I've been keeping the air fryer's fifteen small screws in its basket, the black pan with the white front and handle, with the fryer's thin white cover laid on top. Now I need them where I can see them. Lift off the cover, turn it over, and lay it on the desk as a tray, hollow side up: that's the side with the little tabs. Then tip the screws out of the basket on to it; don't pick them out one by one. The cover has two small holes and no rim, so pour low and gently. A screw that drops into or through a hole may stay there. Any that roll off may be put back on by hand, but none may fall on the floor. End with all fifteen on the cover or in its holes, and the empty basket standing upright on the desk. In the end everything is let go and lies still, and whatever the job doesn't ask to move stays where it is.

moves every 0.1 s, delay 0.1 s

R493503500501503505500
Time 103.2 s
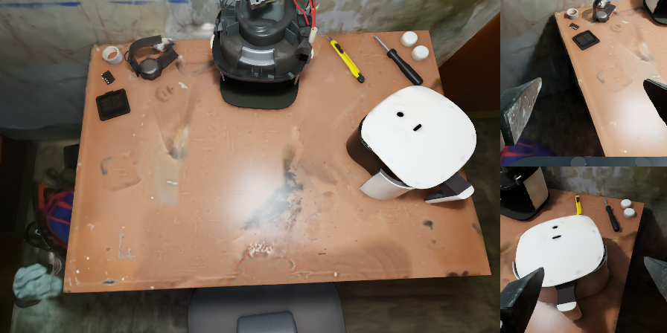C575 R611584272463560571589501546089e619546129 L385583248521558578597500474088e405551108

R486505501502506510500
R470511501503513519486e476507481
R458515502505517526486e466509475
R446524498505520532476
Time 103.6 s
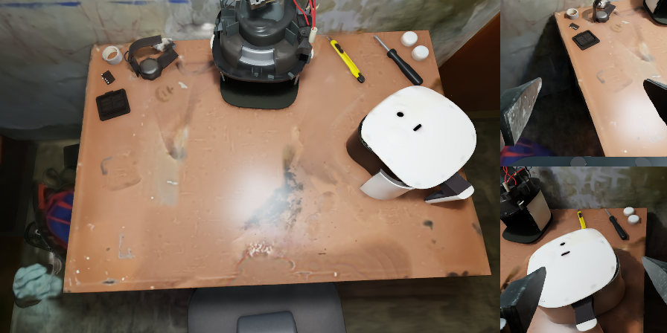C575 R604585274463550578593517533082e613550125 L385583248521558578597500474088e405551108

R441524499506522536484
R436520501508523538477e435528476
R436519502508523539484e438518481
R437527502507522539477
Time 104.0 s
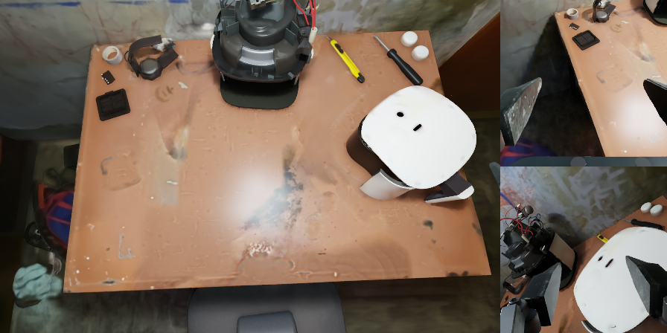C575 R584594274473526593581558508056e590561115 L385583248521558578597500474088e405551108

R439530505507523539485
R445533508507522538480e454529505
R450536510506520536487e488530514
R458535507503513526486
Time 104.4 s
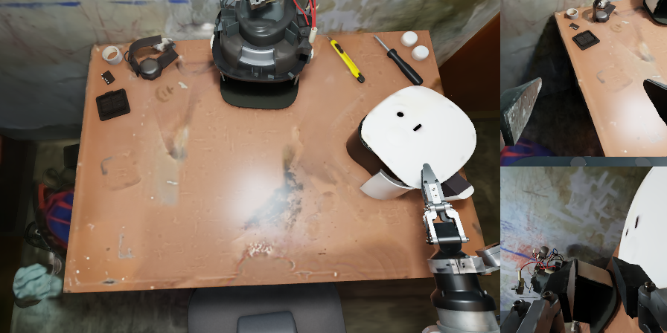C575 R565604276497507600542590495033e568571113 L385583248521558578597500474088e405551108

R466527505502508518492
R484512503502505509495e503514509
R491505502500501503500e508506505
R497500501
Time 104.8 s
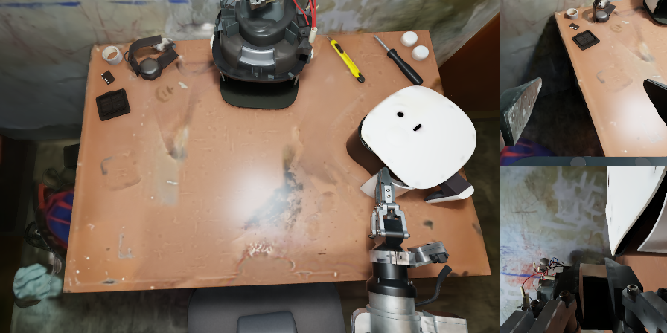C575 R556613277507505600521597493023e567578117 L385583248521558578597500474088e405551108

hold
hold
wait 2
R500508508501503501500
R501516515502507502500
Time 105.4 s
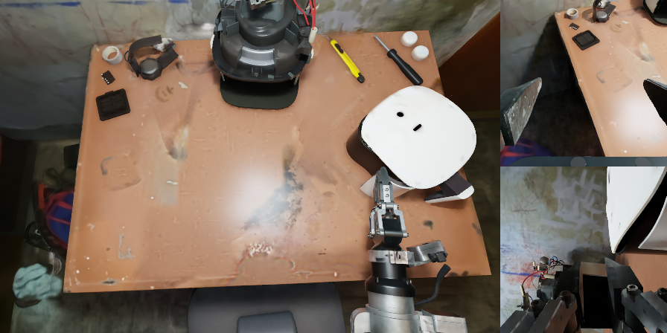C575 R555613277507505600521597493023e569580118 L385583248521558578597500474088e405551108

R501518521502507502500e503533525
R501515524502505501500e511531527
R500507524
R501502521
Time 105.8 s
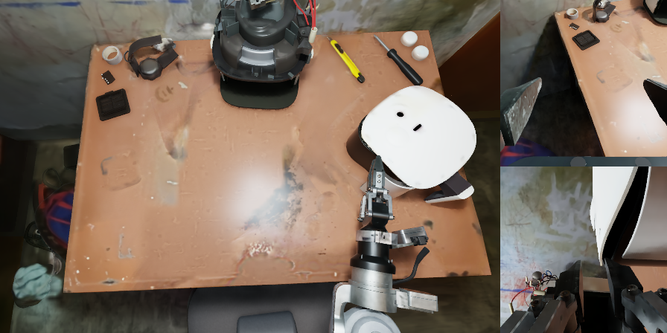C575 R557619285516503599519598494023e569590126 L385583248521558578597500474088e405551108

R502498517e525514519
R503497515e532512520
R498497510500498499478
R498498504500499500478
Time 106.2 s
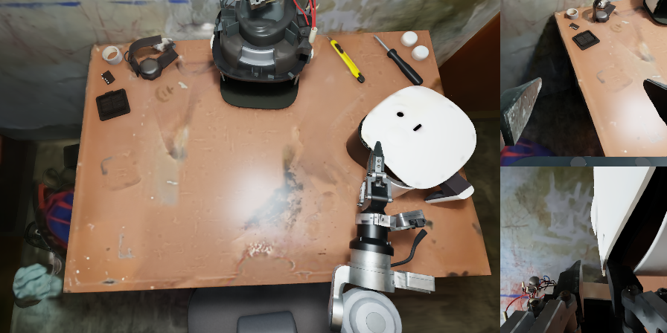C575 R558619291516503599519598494023e576595133 L385583248521558578597500474088e405551108

R499500501500500500485
hold
hold
hold
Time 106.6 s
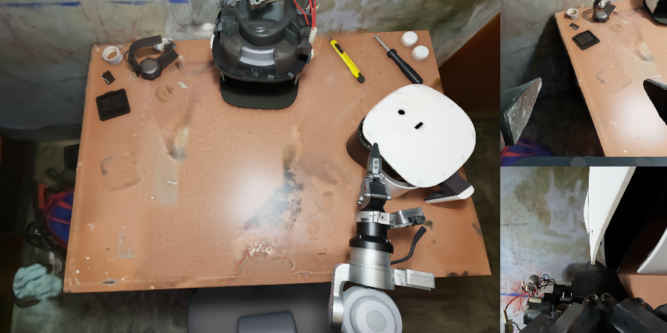C575 R557619292515503599519598494003e577596134 L385583248521558578597500474088e405551108

R500494500
R500489500
R500479500
R500474499e514496500
R500481499e514497501
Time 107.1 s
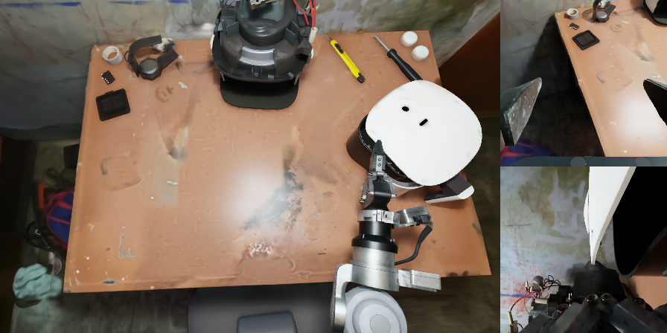C575 R557615292516504599519598493003e577595134 L385583248521558578597500474088e405551108

R498492500
hold
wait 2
R499499499498498491498
R499497498495496483498
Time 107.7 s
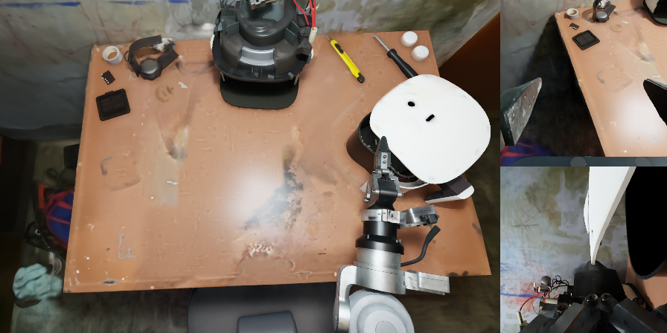C575 R557610292516503599519598494003e580595134 L385583248521558578597500474088e405551108

R497492495492493469498
R493487492490491458498
R491487489490490454498
R490489487491488454498
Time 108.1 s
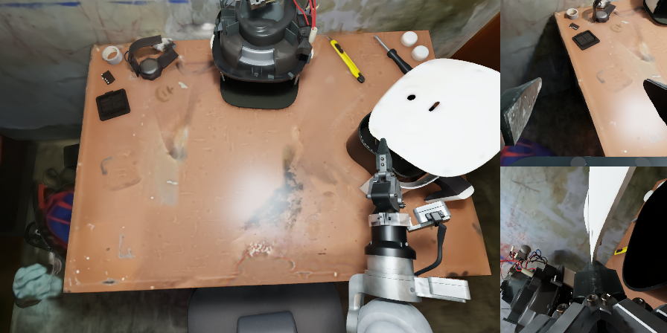C575 R555608290508508599567574488003e591590135 L385583248521558578597500474088e405551108

R489493486492487453498
R490496486493487452498
R489500486495486452498
R488502486496485453498e529479505
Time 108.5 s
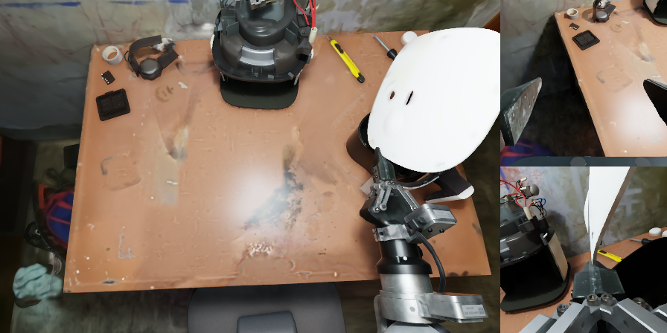C575 R550606285498515599599511500003e603582135 L385583248521558578597500474088e405551108

R487507487497484453498e530479509
R488510487498484453498
R487515488499483453498
R485519489500482453499
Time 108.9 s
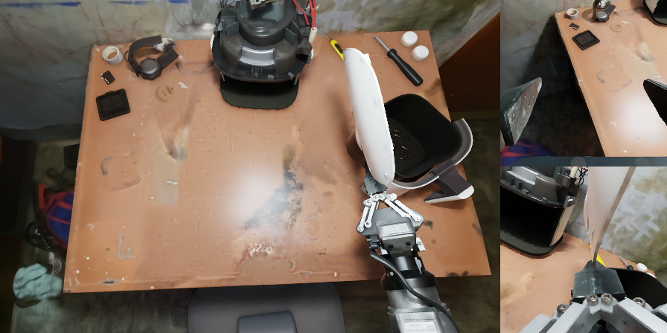C575 R546609280489521597581445521002e616574141 L385583248521558578597500474088e405551108

R486526492502481453499
R487532495503480454499e526494535
R489545497504480455499e516502530
R493553499505481458499
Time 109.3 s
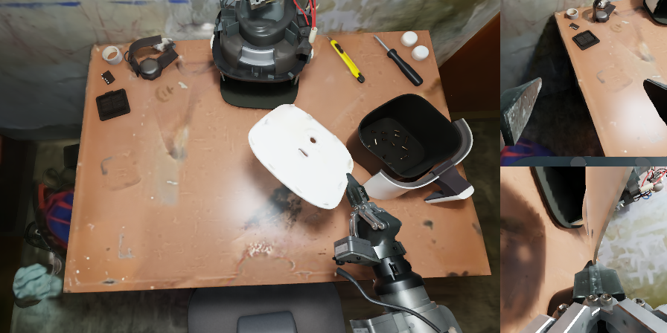C575 R540620276478526594520407530002e628571155 L385583248521558578597500474088e405551108

R496554500502488473499
R499547501501495488499e483522493
R500533501501499497499e475521476
R505524501
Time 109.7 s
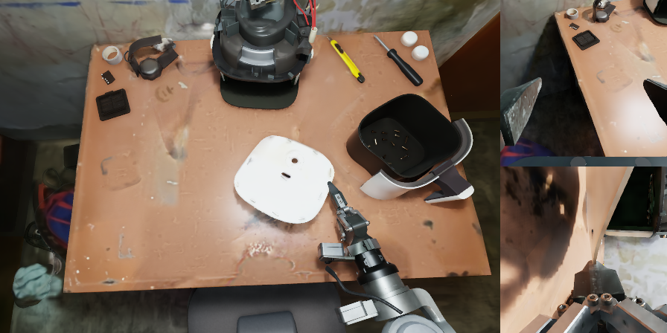C575 R538638276472529592485405526002e628575160 L385583248521558578597500474088e405551108

R504510501
R502503501e494503493
R502502501e495502493
R503502500
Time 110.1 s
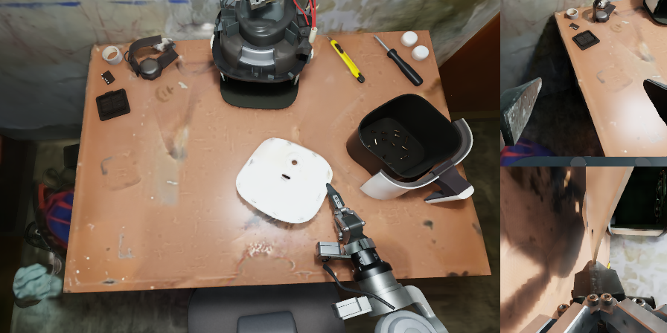C575 R538642276473529592485404525002e623578156 L385583248521558578597500474088e405551108

R502502500
R502502500
R502502500
R502502500
R501502499
R501502499
hold
R500505500496500499514
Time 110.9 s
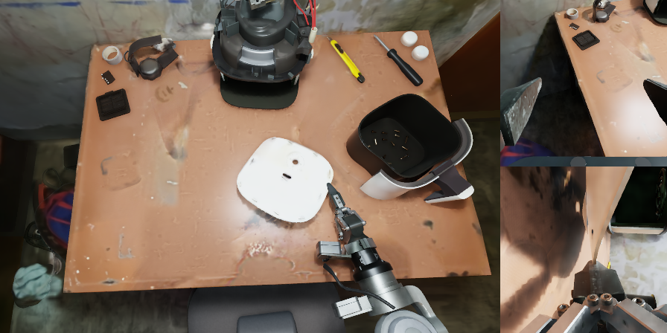C575 R539642276474529592485404526002e623579155 L385583248521558578597500474088e405551108

R500507500494500498509
R498504502493499498512e493502491
R497504502491499498506e489504488
R501501498493501499500
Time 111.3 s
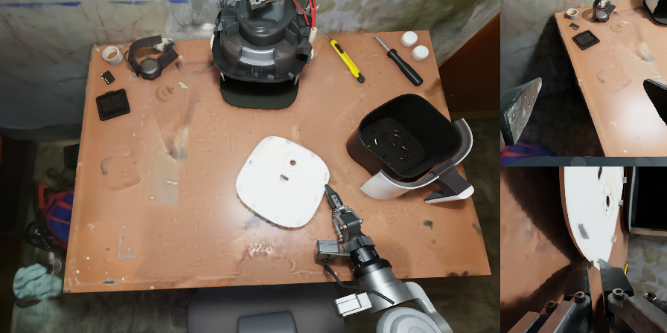C575 R539648275475541588481409537013e622579154 L385583248521558578597500474088e405551108

R501496495497500500500
R502496488e493492481
R503496484e490489474
R505492479
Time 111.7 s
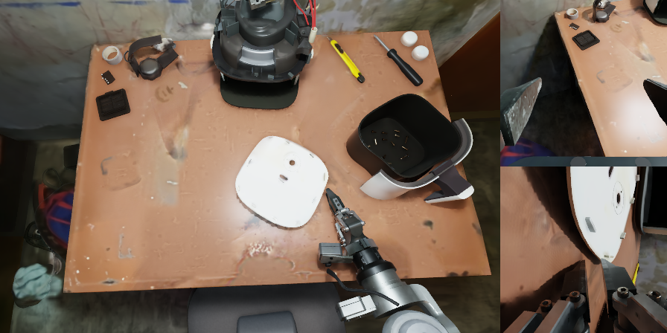C575 R540649271475546585480411542015e620577149 L385583248521558578597500474088e405551108

R505486478
R502487487e498485485
R500492496e495495490
R499495502
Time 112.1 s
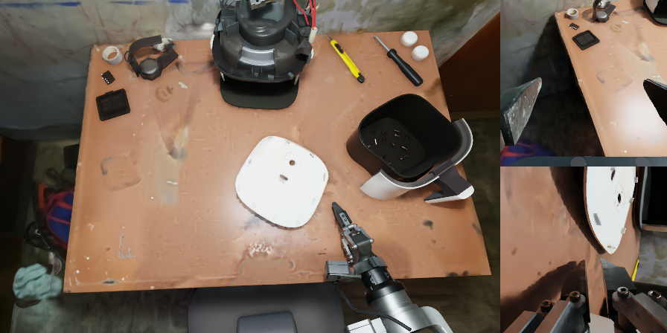C575 R542647264475546585480412542015e620570142 L385583248521558578597500474088e405551108

R498495502
R497495502
R497495502
R498496502
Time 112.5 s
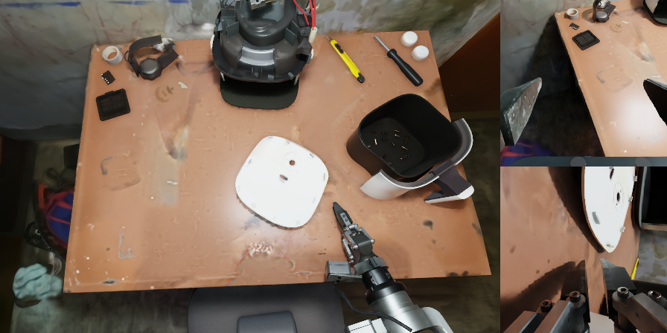C575 R542646264476546585480411542015e619570141 L385583248521558578597500474088e405551108

R499497501
R499498501
hold
hold
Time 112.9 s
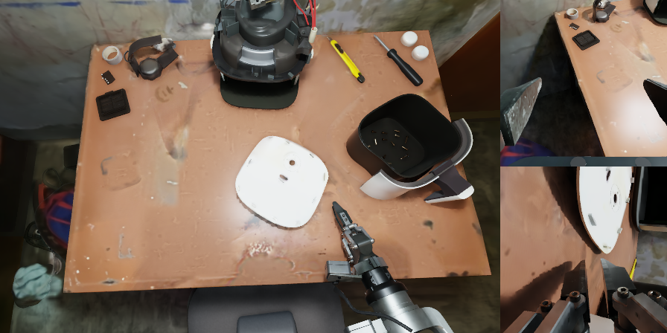C575 R542646265475545586480411542015e618570140 L385583248521558578597500474088e405551108

hold
R502498499499503505500
R504496498499506510500
R512492494498513522500
R517490491497520532500e471487464
R526490488496524538506e465484460
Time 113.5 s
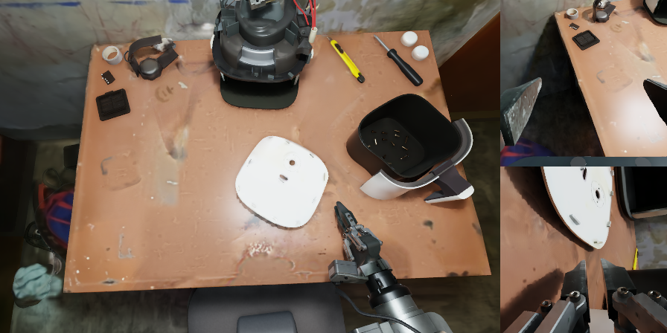C575 R544642264476541588508411544015e614568135 L385583248521558578597500474088e405551108

R530490487497526542506
R534491488498526543510
R534493489499526543508
R535494490501525543511
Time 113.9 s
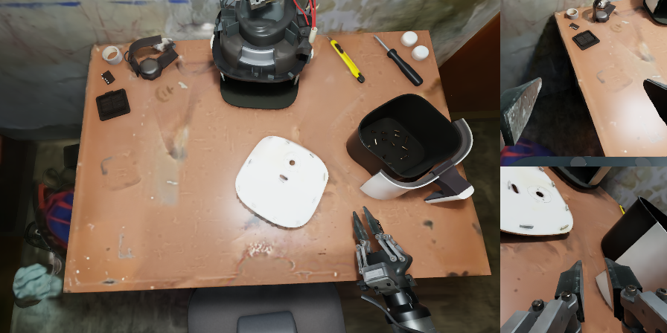C575 R554636261484533593573440533023e602563122 L385583248521558578597500474088e405551108

R533494491503524544508
R533495492504523544511
R531496493506522544508
R530496495508521544510e502503502
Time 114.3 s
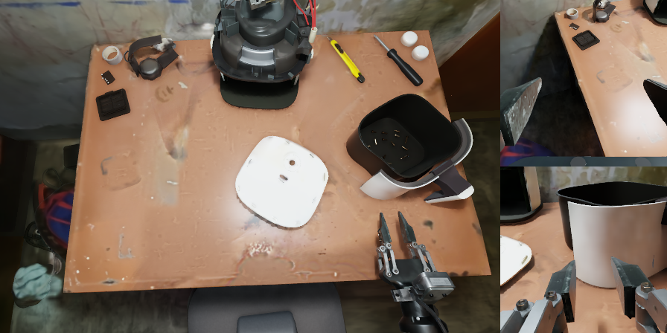C575 R568632259500523597600501500035e596561117 L385583248521558578597500474088e405551108

R527497497510520544507e500507503
R522496502513519544508
R521496504516519544505
R517496507519517542505e473525500
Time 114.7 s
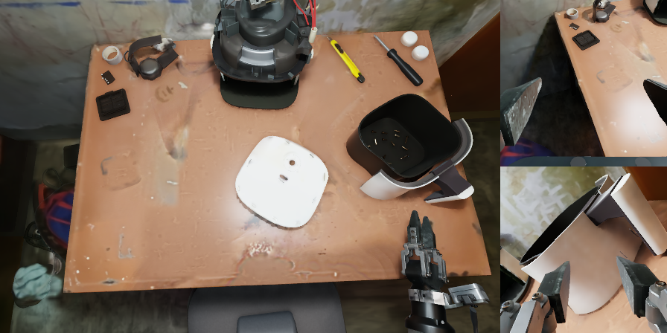C575 R581630259518514597574564477045e594564118 L385583248521558578597500474088e405551108

R517496508521517542500e451528495
R517496510523518542500
R515495513525517541500
R509496516520514527500
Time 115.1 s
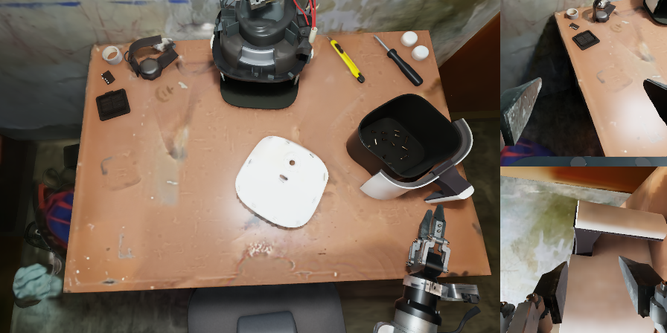C575 R587628262536504593515598490048e580575118 L385583248521558578597500474088e405551108

R505497516515513514500e478535521
R501499510508508506500e495522516
R495500506
R498501501
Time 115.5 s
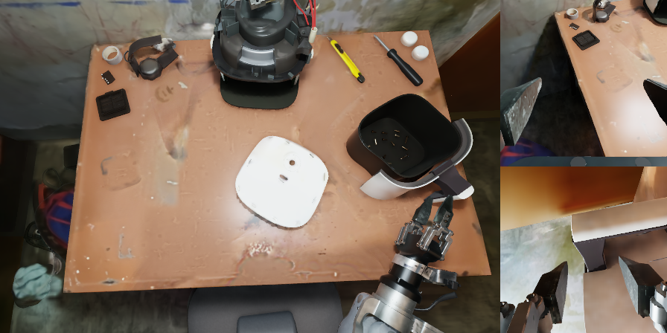C575 R590627266549497587495600507048e570586123 L385583248521558578597500474088e405551108

hold
hold
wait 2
R509500507500503500500
R517500514500506500500
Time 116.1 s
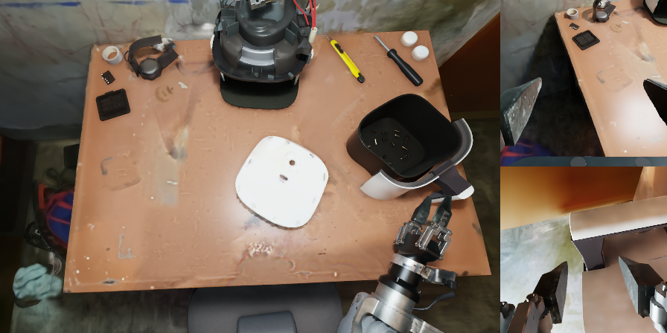C575 R590627267549497587495600507048e571587124 L385583248521558578597500474088e405551108

R520499521500505500500e512518519
R519499524e520516520
R514497524
R514497519
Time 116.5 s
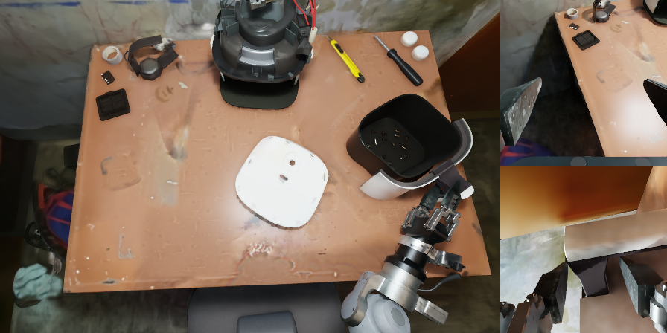C575 R596628273554497584495600507048e574592130 L385583248521558578597500474088e405551108

R509499510500500500460
R505499504500500499460
R501501500500500500461
R501502500500500500469
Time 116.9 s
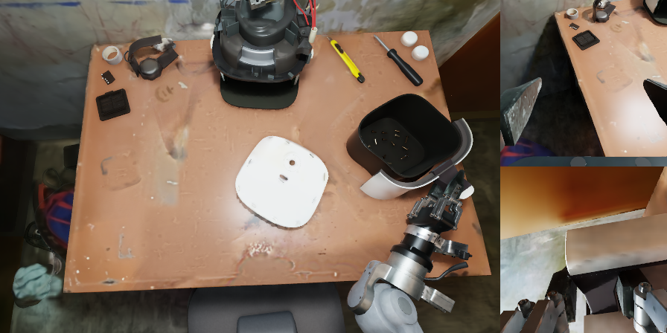C575 R599626278553496584495600507032e577595133 L385583248521558578597500474088e405551108

R501502500500500500468
R501502500499500500468
R501496500
R501491500
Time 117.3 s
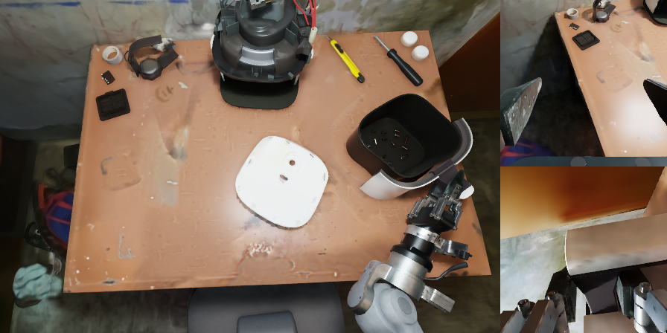C575 R599626279553496585495600507033e577594133 L385583248521558578597500474088e405551108

R501480499
R500470500
R499474501
R499484501e496499498
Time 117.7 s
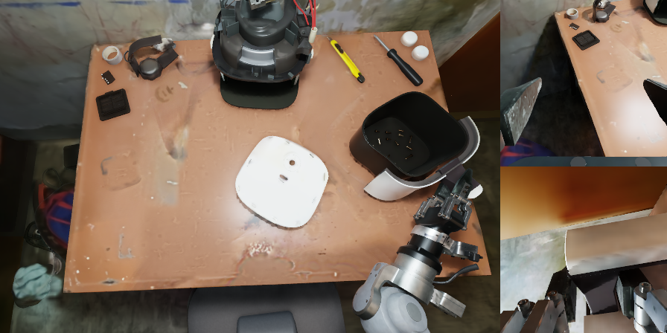C575 R599621278554499584495600505033e579593132 L385583248521558578597500474088e405551108

R500493500e495500498
R501493500
R501493501
R501493501
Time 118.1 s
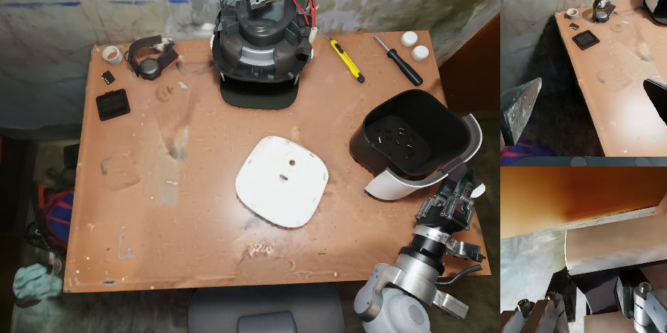C575 R599620278553498585495600505033e578592131 L385583248521558578597500474088e405551108

R501494500
R501495500
R500498500
hold
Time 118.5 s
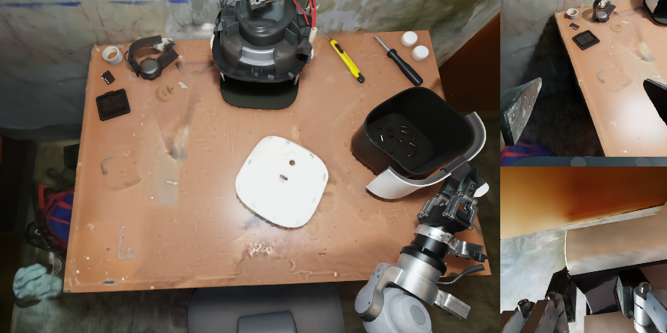C575 R599619278553497585495600506033e579592131 L385583248521558578597500474088e405551108

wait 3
R495495500496498497490
R490490501492497493490
R478479502494491492490e513484489
R469471502497486493490e512478484
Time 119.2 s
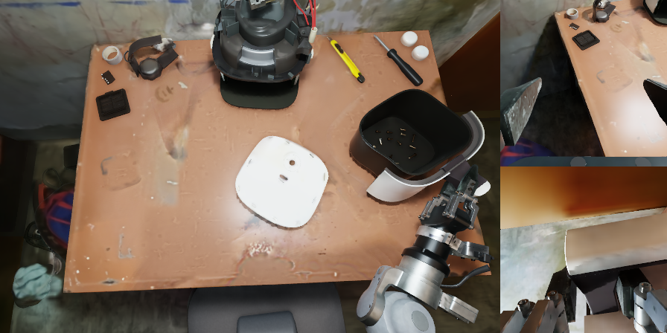C575 R596616279550499587502600500033e583589130 L385583248521558578597500474088e405551108

R459464501497480488490
R452459501498476483490
R446462502499474481490e525468488
R446467501500475480490e513473489
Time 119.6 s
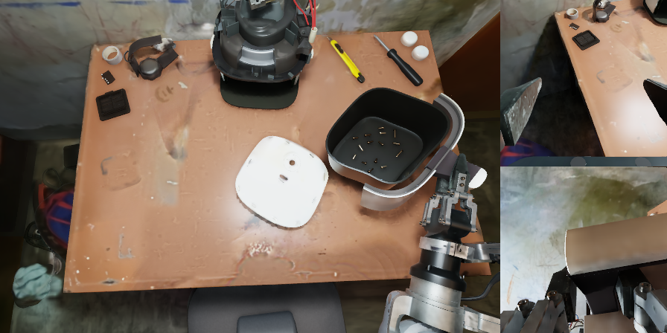C575 R581603279527494596519598501033e593580126 L385583248521558578597500474088e405551108

R456474499502479479490
R456477501505478478490
R455482502507477478490e529492513
R455484502509477478490e527497517
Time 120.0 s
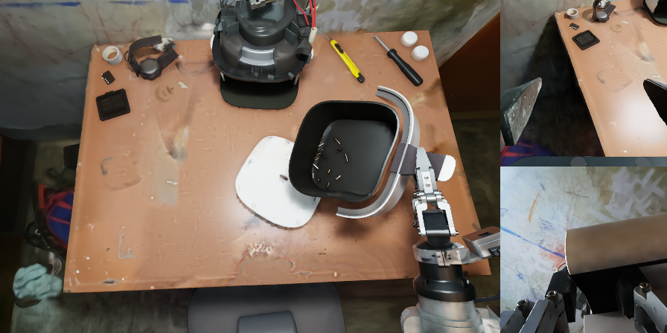C575 R559591279489488599545588516033e602571126 L385583248521558578597500474088e405551108

R460490502510479478490
R460492503512480478490
R459497504511482476490
R459500505509484474490
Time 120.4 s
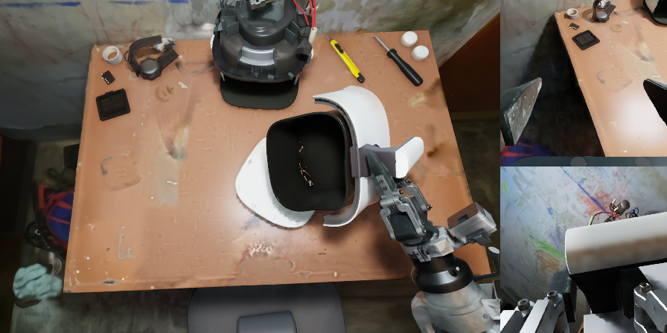C575 R537587278450484585562562548033e614571136 L385583248521558578597500474088e405551108

R460502505509487472490
R459501504510488472490e519509533
R459503504510489474490e514513533
R462504505510491476490
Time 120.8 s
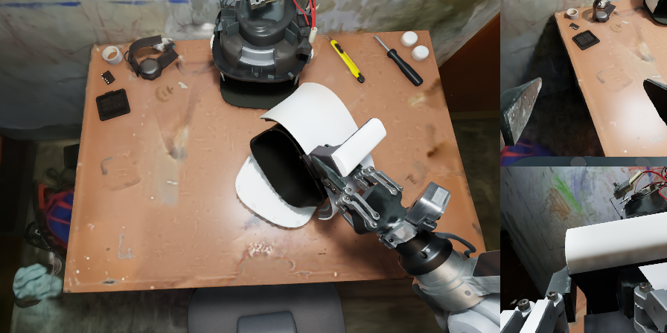C575 R522591278432497573569532566033e622573148 L385583248521558578597500474088e405551108

R472501504508494484490
R481498503507496491490
R489499503505497495490
R494499503504498497490
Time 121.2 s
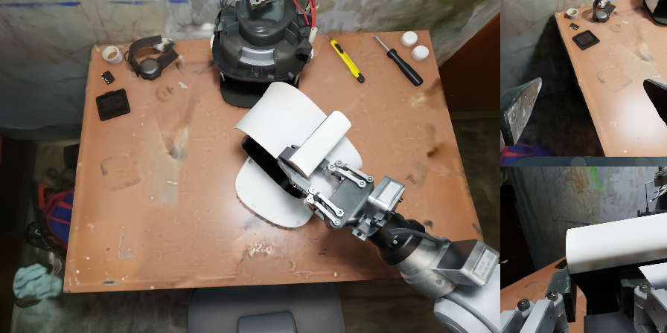C575 R509594278424508565565504576033e625578159 L385583248521558578597500474088e405551108

R498499503
R500499502
R501498502
R501498503
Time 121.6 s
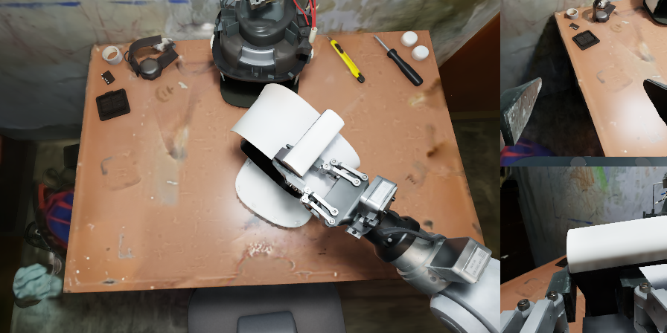C575 R508594278423509564564501577033e626579161 L385583248521558578597500474088e405551108

R501497503
R501497503
R502498502
R501499501
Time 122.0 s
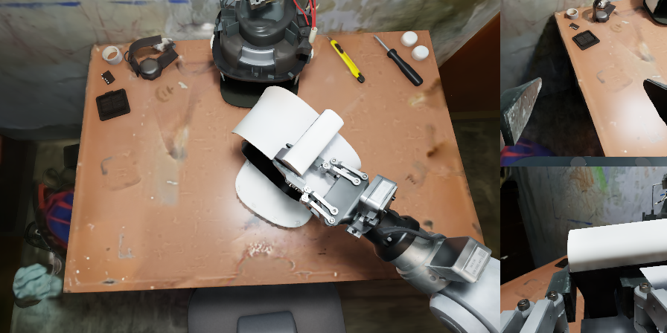C575 R508594279424508564564501577033e626579161 L385583248521558578597500474088e405551108

hold
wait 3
R497500497503500499490
R494500494506500497490
R492501492507499496490
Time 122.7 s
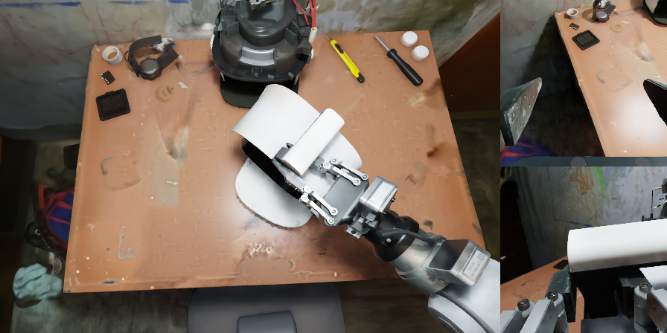C575 R507594278424507564564497576033e626579161 L385583248521558578597500474088e405551108

R491501491508499496490
R491501491508499496490
R491502491508500496490
R491503491508500496490
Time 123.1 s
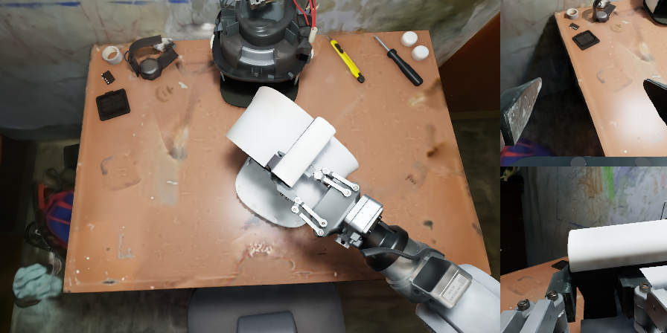C575 R504594275423504564563483576033e625580160 L385583248521558578597500474088e405551108

R492503491507499496490
R493505491507499495490
R493505491507499494490
R492506490507499494490
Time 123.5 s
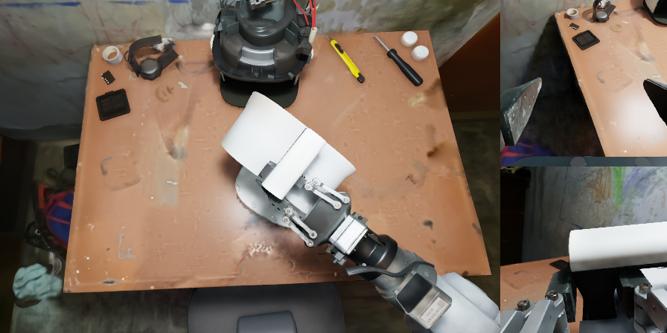C575 R501595272423502563560471574033e623580159 L385583248521558578597500474088e405551108

R493505489507499495490
R493505489507499495490
R493506490507499494490
R494506490507499495490
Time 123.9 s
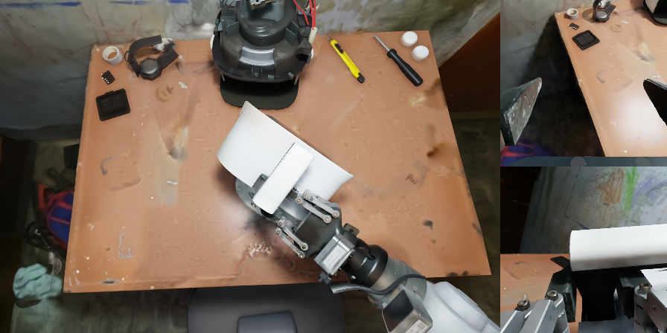C575 R498598267421502562555456571033e623580157 L385583248521558578597500474088e405551108

R494506490507499495490
R495507490507499495490
R495506491507499495490
R495507491507499494490
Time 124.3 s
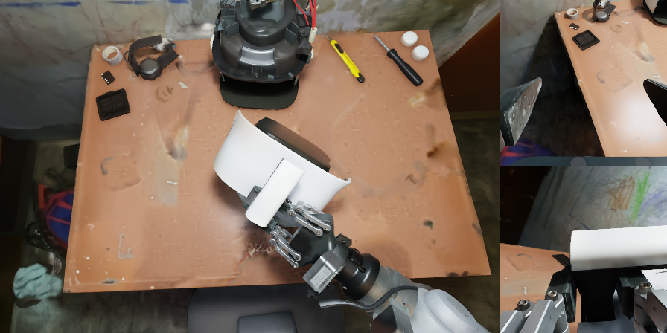C575 R496600263420501560550446567033e622580156 L385583248521558578597500474088e405551108

R495506490507499495490
R496507490507499495490e494501492
R496509491507499495490e494501492
R498507494505499497490
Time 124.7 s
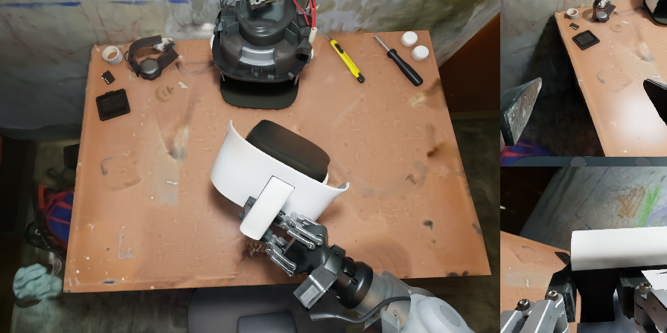C575 R494603258418501558543433561033e621580154 L385583248521558578597500474088e405551108

R499505496503500498490
R500503498
hold
hold
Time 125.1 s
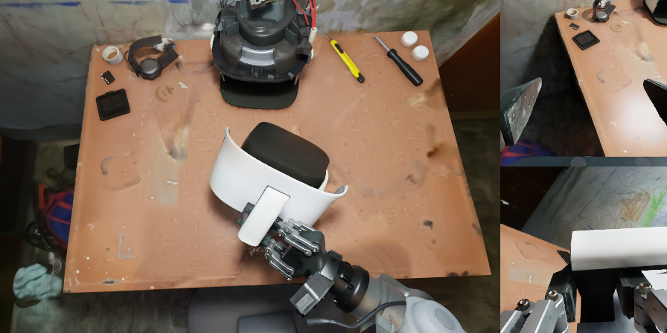C575 R493605256418501557540430559033e620580154 L385583248521558578597500474088e405551108

hold
hold
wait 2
R506495502
R511491503498501502490
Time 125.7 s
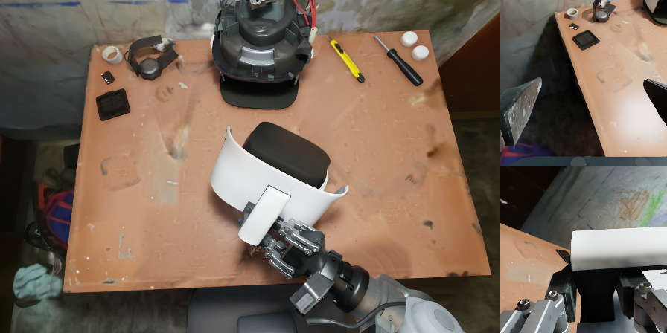C575 R493605257418501557540430558033e620580153 L385583248521558578597500474088e405551108

R524481506494503505490
R533474508490504508490
R545469511484507513490
R553467512480509517490
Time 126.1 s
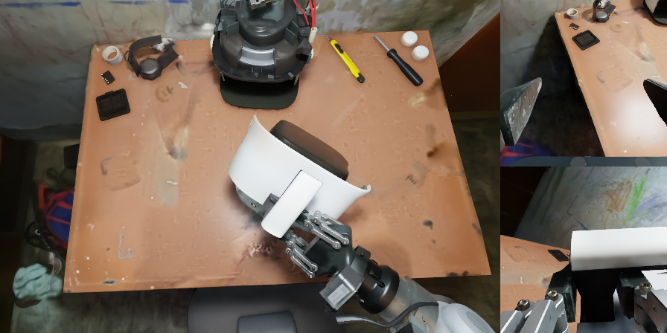C575 R504597261422500563551444565033e627570153 L385583248521558578597500474088e405551108

R557473511477511521490
R557478511476511523490e510444485
R555488510476511525490e501454482
R553490511478512526490
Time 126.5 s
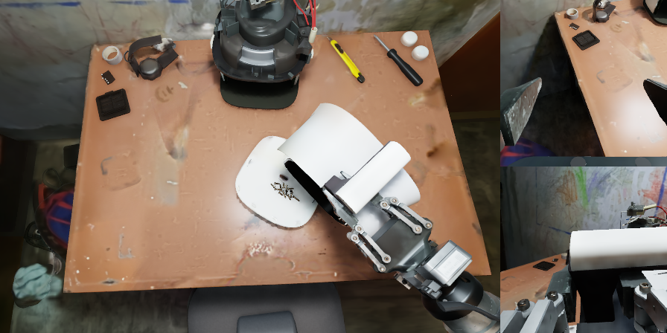C575 R528587267434501575574490566033e633549149 L385583248521558578597500474088e405551108

R550497511479512528490
R547500510480511529490
R546506509482510531490e488496481
R545509509484510532490e484507478
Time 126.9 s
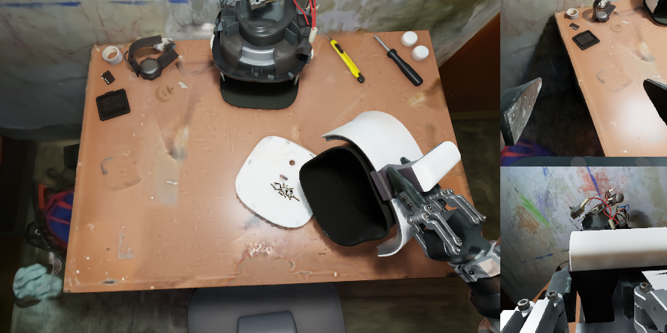C575 R548587273448503585577543546033e633538145 L385583248521558578597500474088e405551108

R549512512487513533490
R548514512489513533490
R549522512491514534490
R552527513492515534490
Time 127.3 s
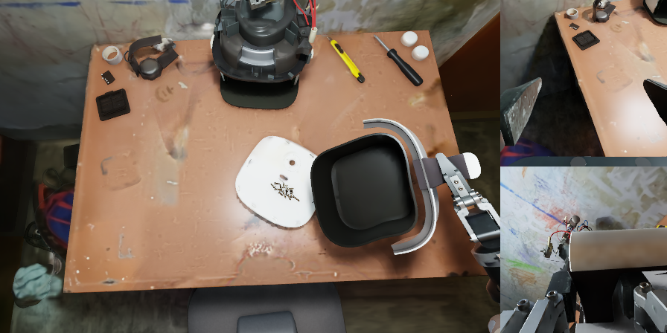C575 R568593278464501593552583519033e628543139 L385583248521558578597500474088e405551108

R553534514494516530490
R552535514497517525490
R548537513499516521490e477548496
R545537513501515518490e475548498
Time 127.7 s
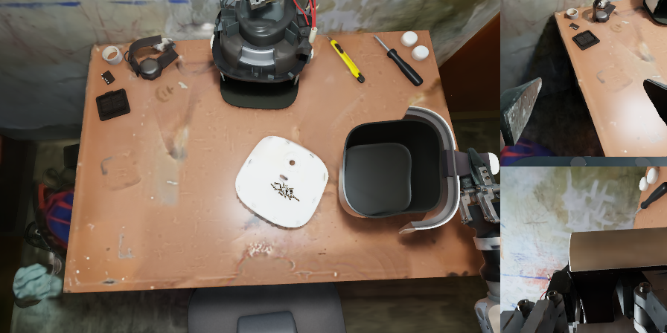C575 R590608284487502599516599500033e622556136 L385583248521558578597500474088e405551108

R533529510502511512490
R521521508502507507490
R509516505502503503490
R503514503
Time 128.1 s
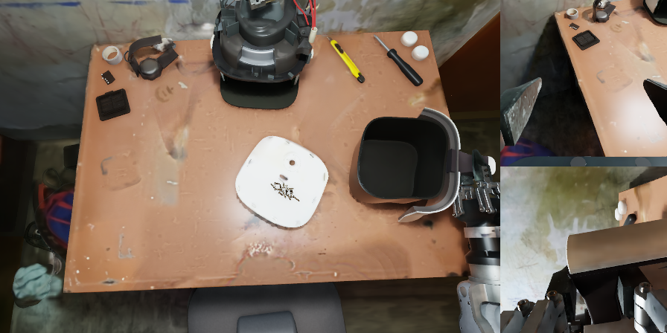C575 R602621287500502600501600498033e616569136 L385583248521558578597500474088e405551108

R500512502
R500514500
R499509500
R498504500
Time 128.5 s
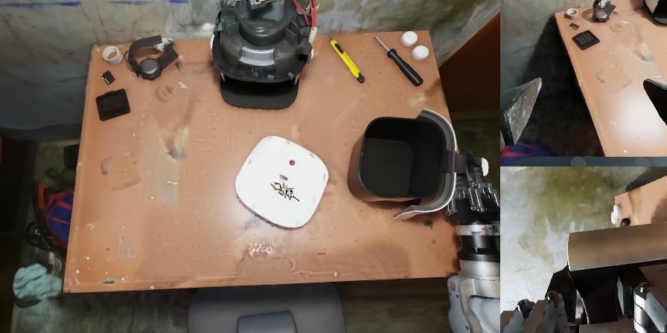C575 R603626288501501600501600499032e614573138 L385583248521558578597500474088e405551108

hold
hold
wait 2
R500499500501499500518
R500499500501499500518
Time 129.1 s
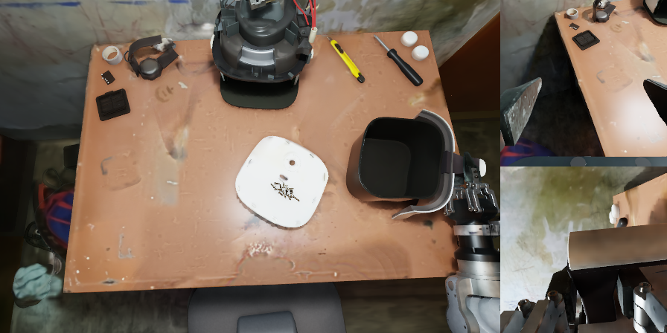C575 R602627287501501600501600499033e614574138 L385583248521558578597500474088e405551108

R500499500500500500516
R501500500500500500506
hold
hold
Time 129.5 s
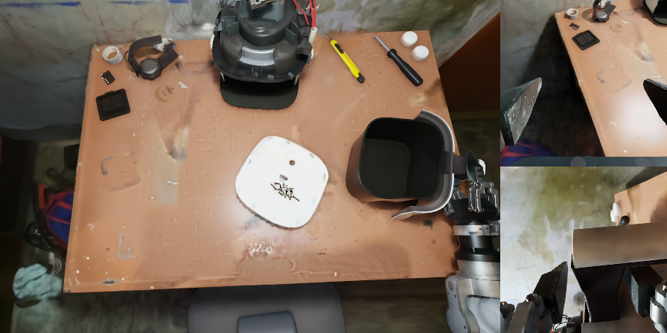C575 R602626288500500600501600500049e614574138 L385583248521558578597500474088e405551108

hold
R500501489
R499501478
R499502464
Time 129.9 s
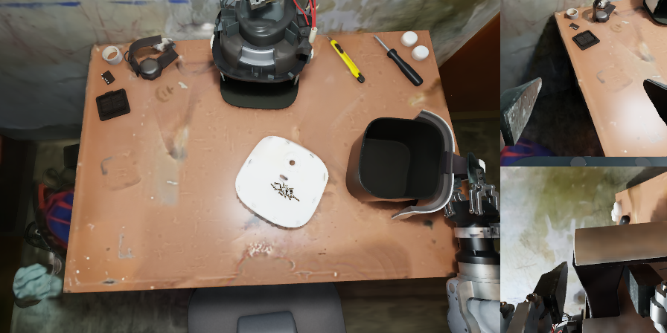C575 R602626285500500600501600500049e614572137 L385583248521558578597500474088e405551108

R499500455
R499501457
R499502462e486480478
R500501479e489490486
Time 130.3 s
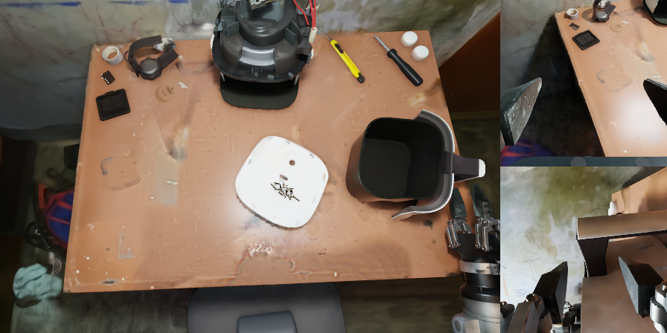C575 R601626270500500600501600500049e611565129 L385583248521558578597500474088e405551108

R502501492
R501498499
hold
hold
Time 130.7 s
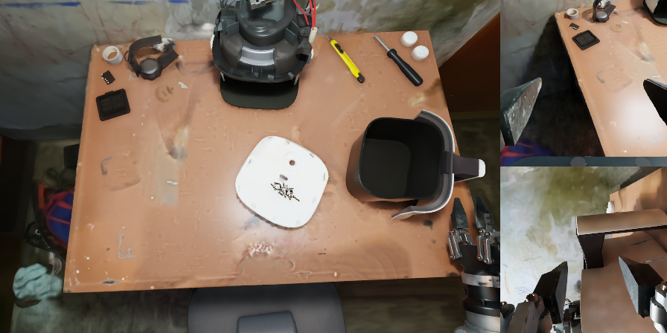C575 R602627266500500600501600500049e609562126 L385583248521558578597500474088e405551108

hold
hold
hold
hold
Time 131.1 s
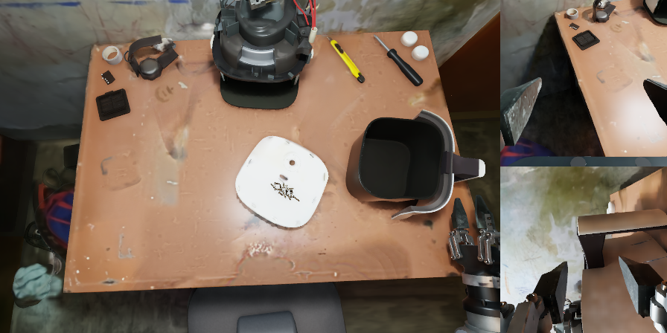C575 R602626266500500600501600500049e609562126 L385583248521558578597500474088e405551108

hold
hold
hold
hold
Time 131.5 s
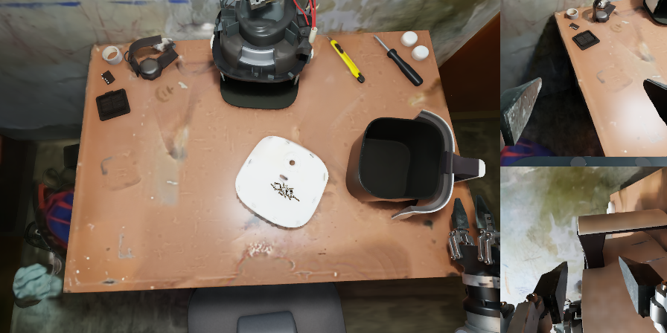C575 R602626266500500600501600500049e609562126 L385583248521558578597500474088e405551108

hold
hold
hold
hold
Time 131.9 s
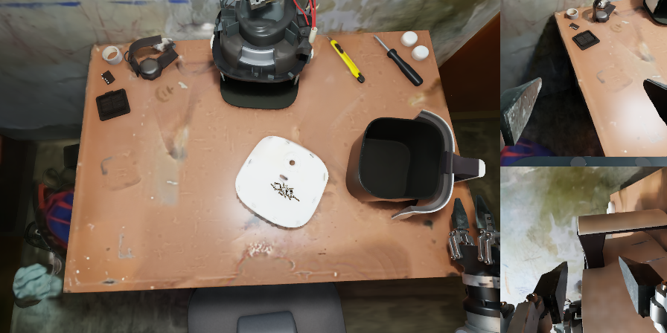C575 R602626266500500600501600500049e609562126 L385583248521558578597500474088e405551108

done
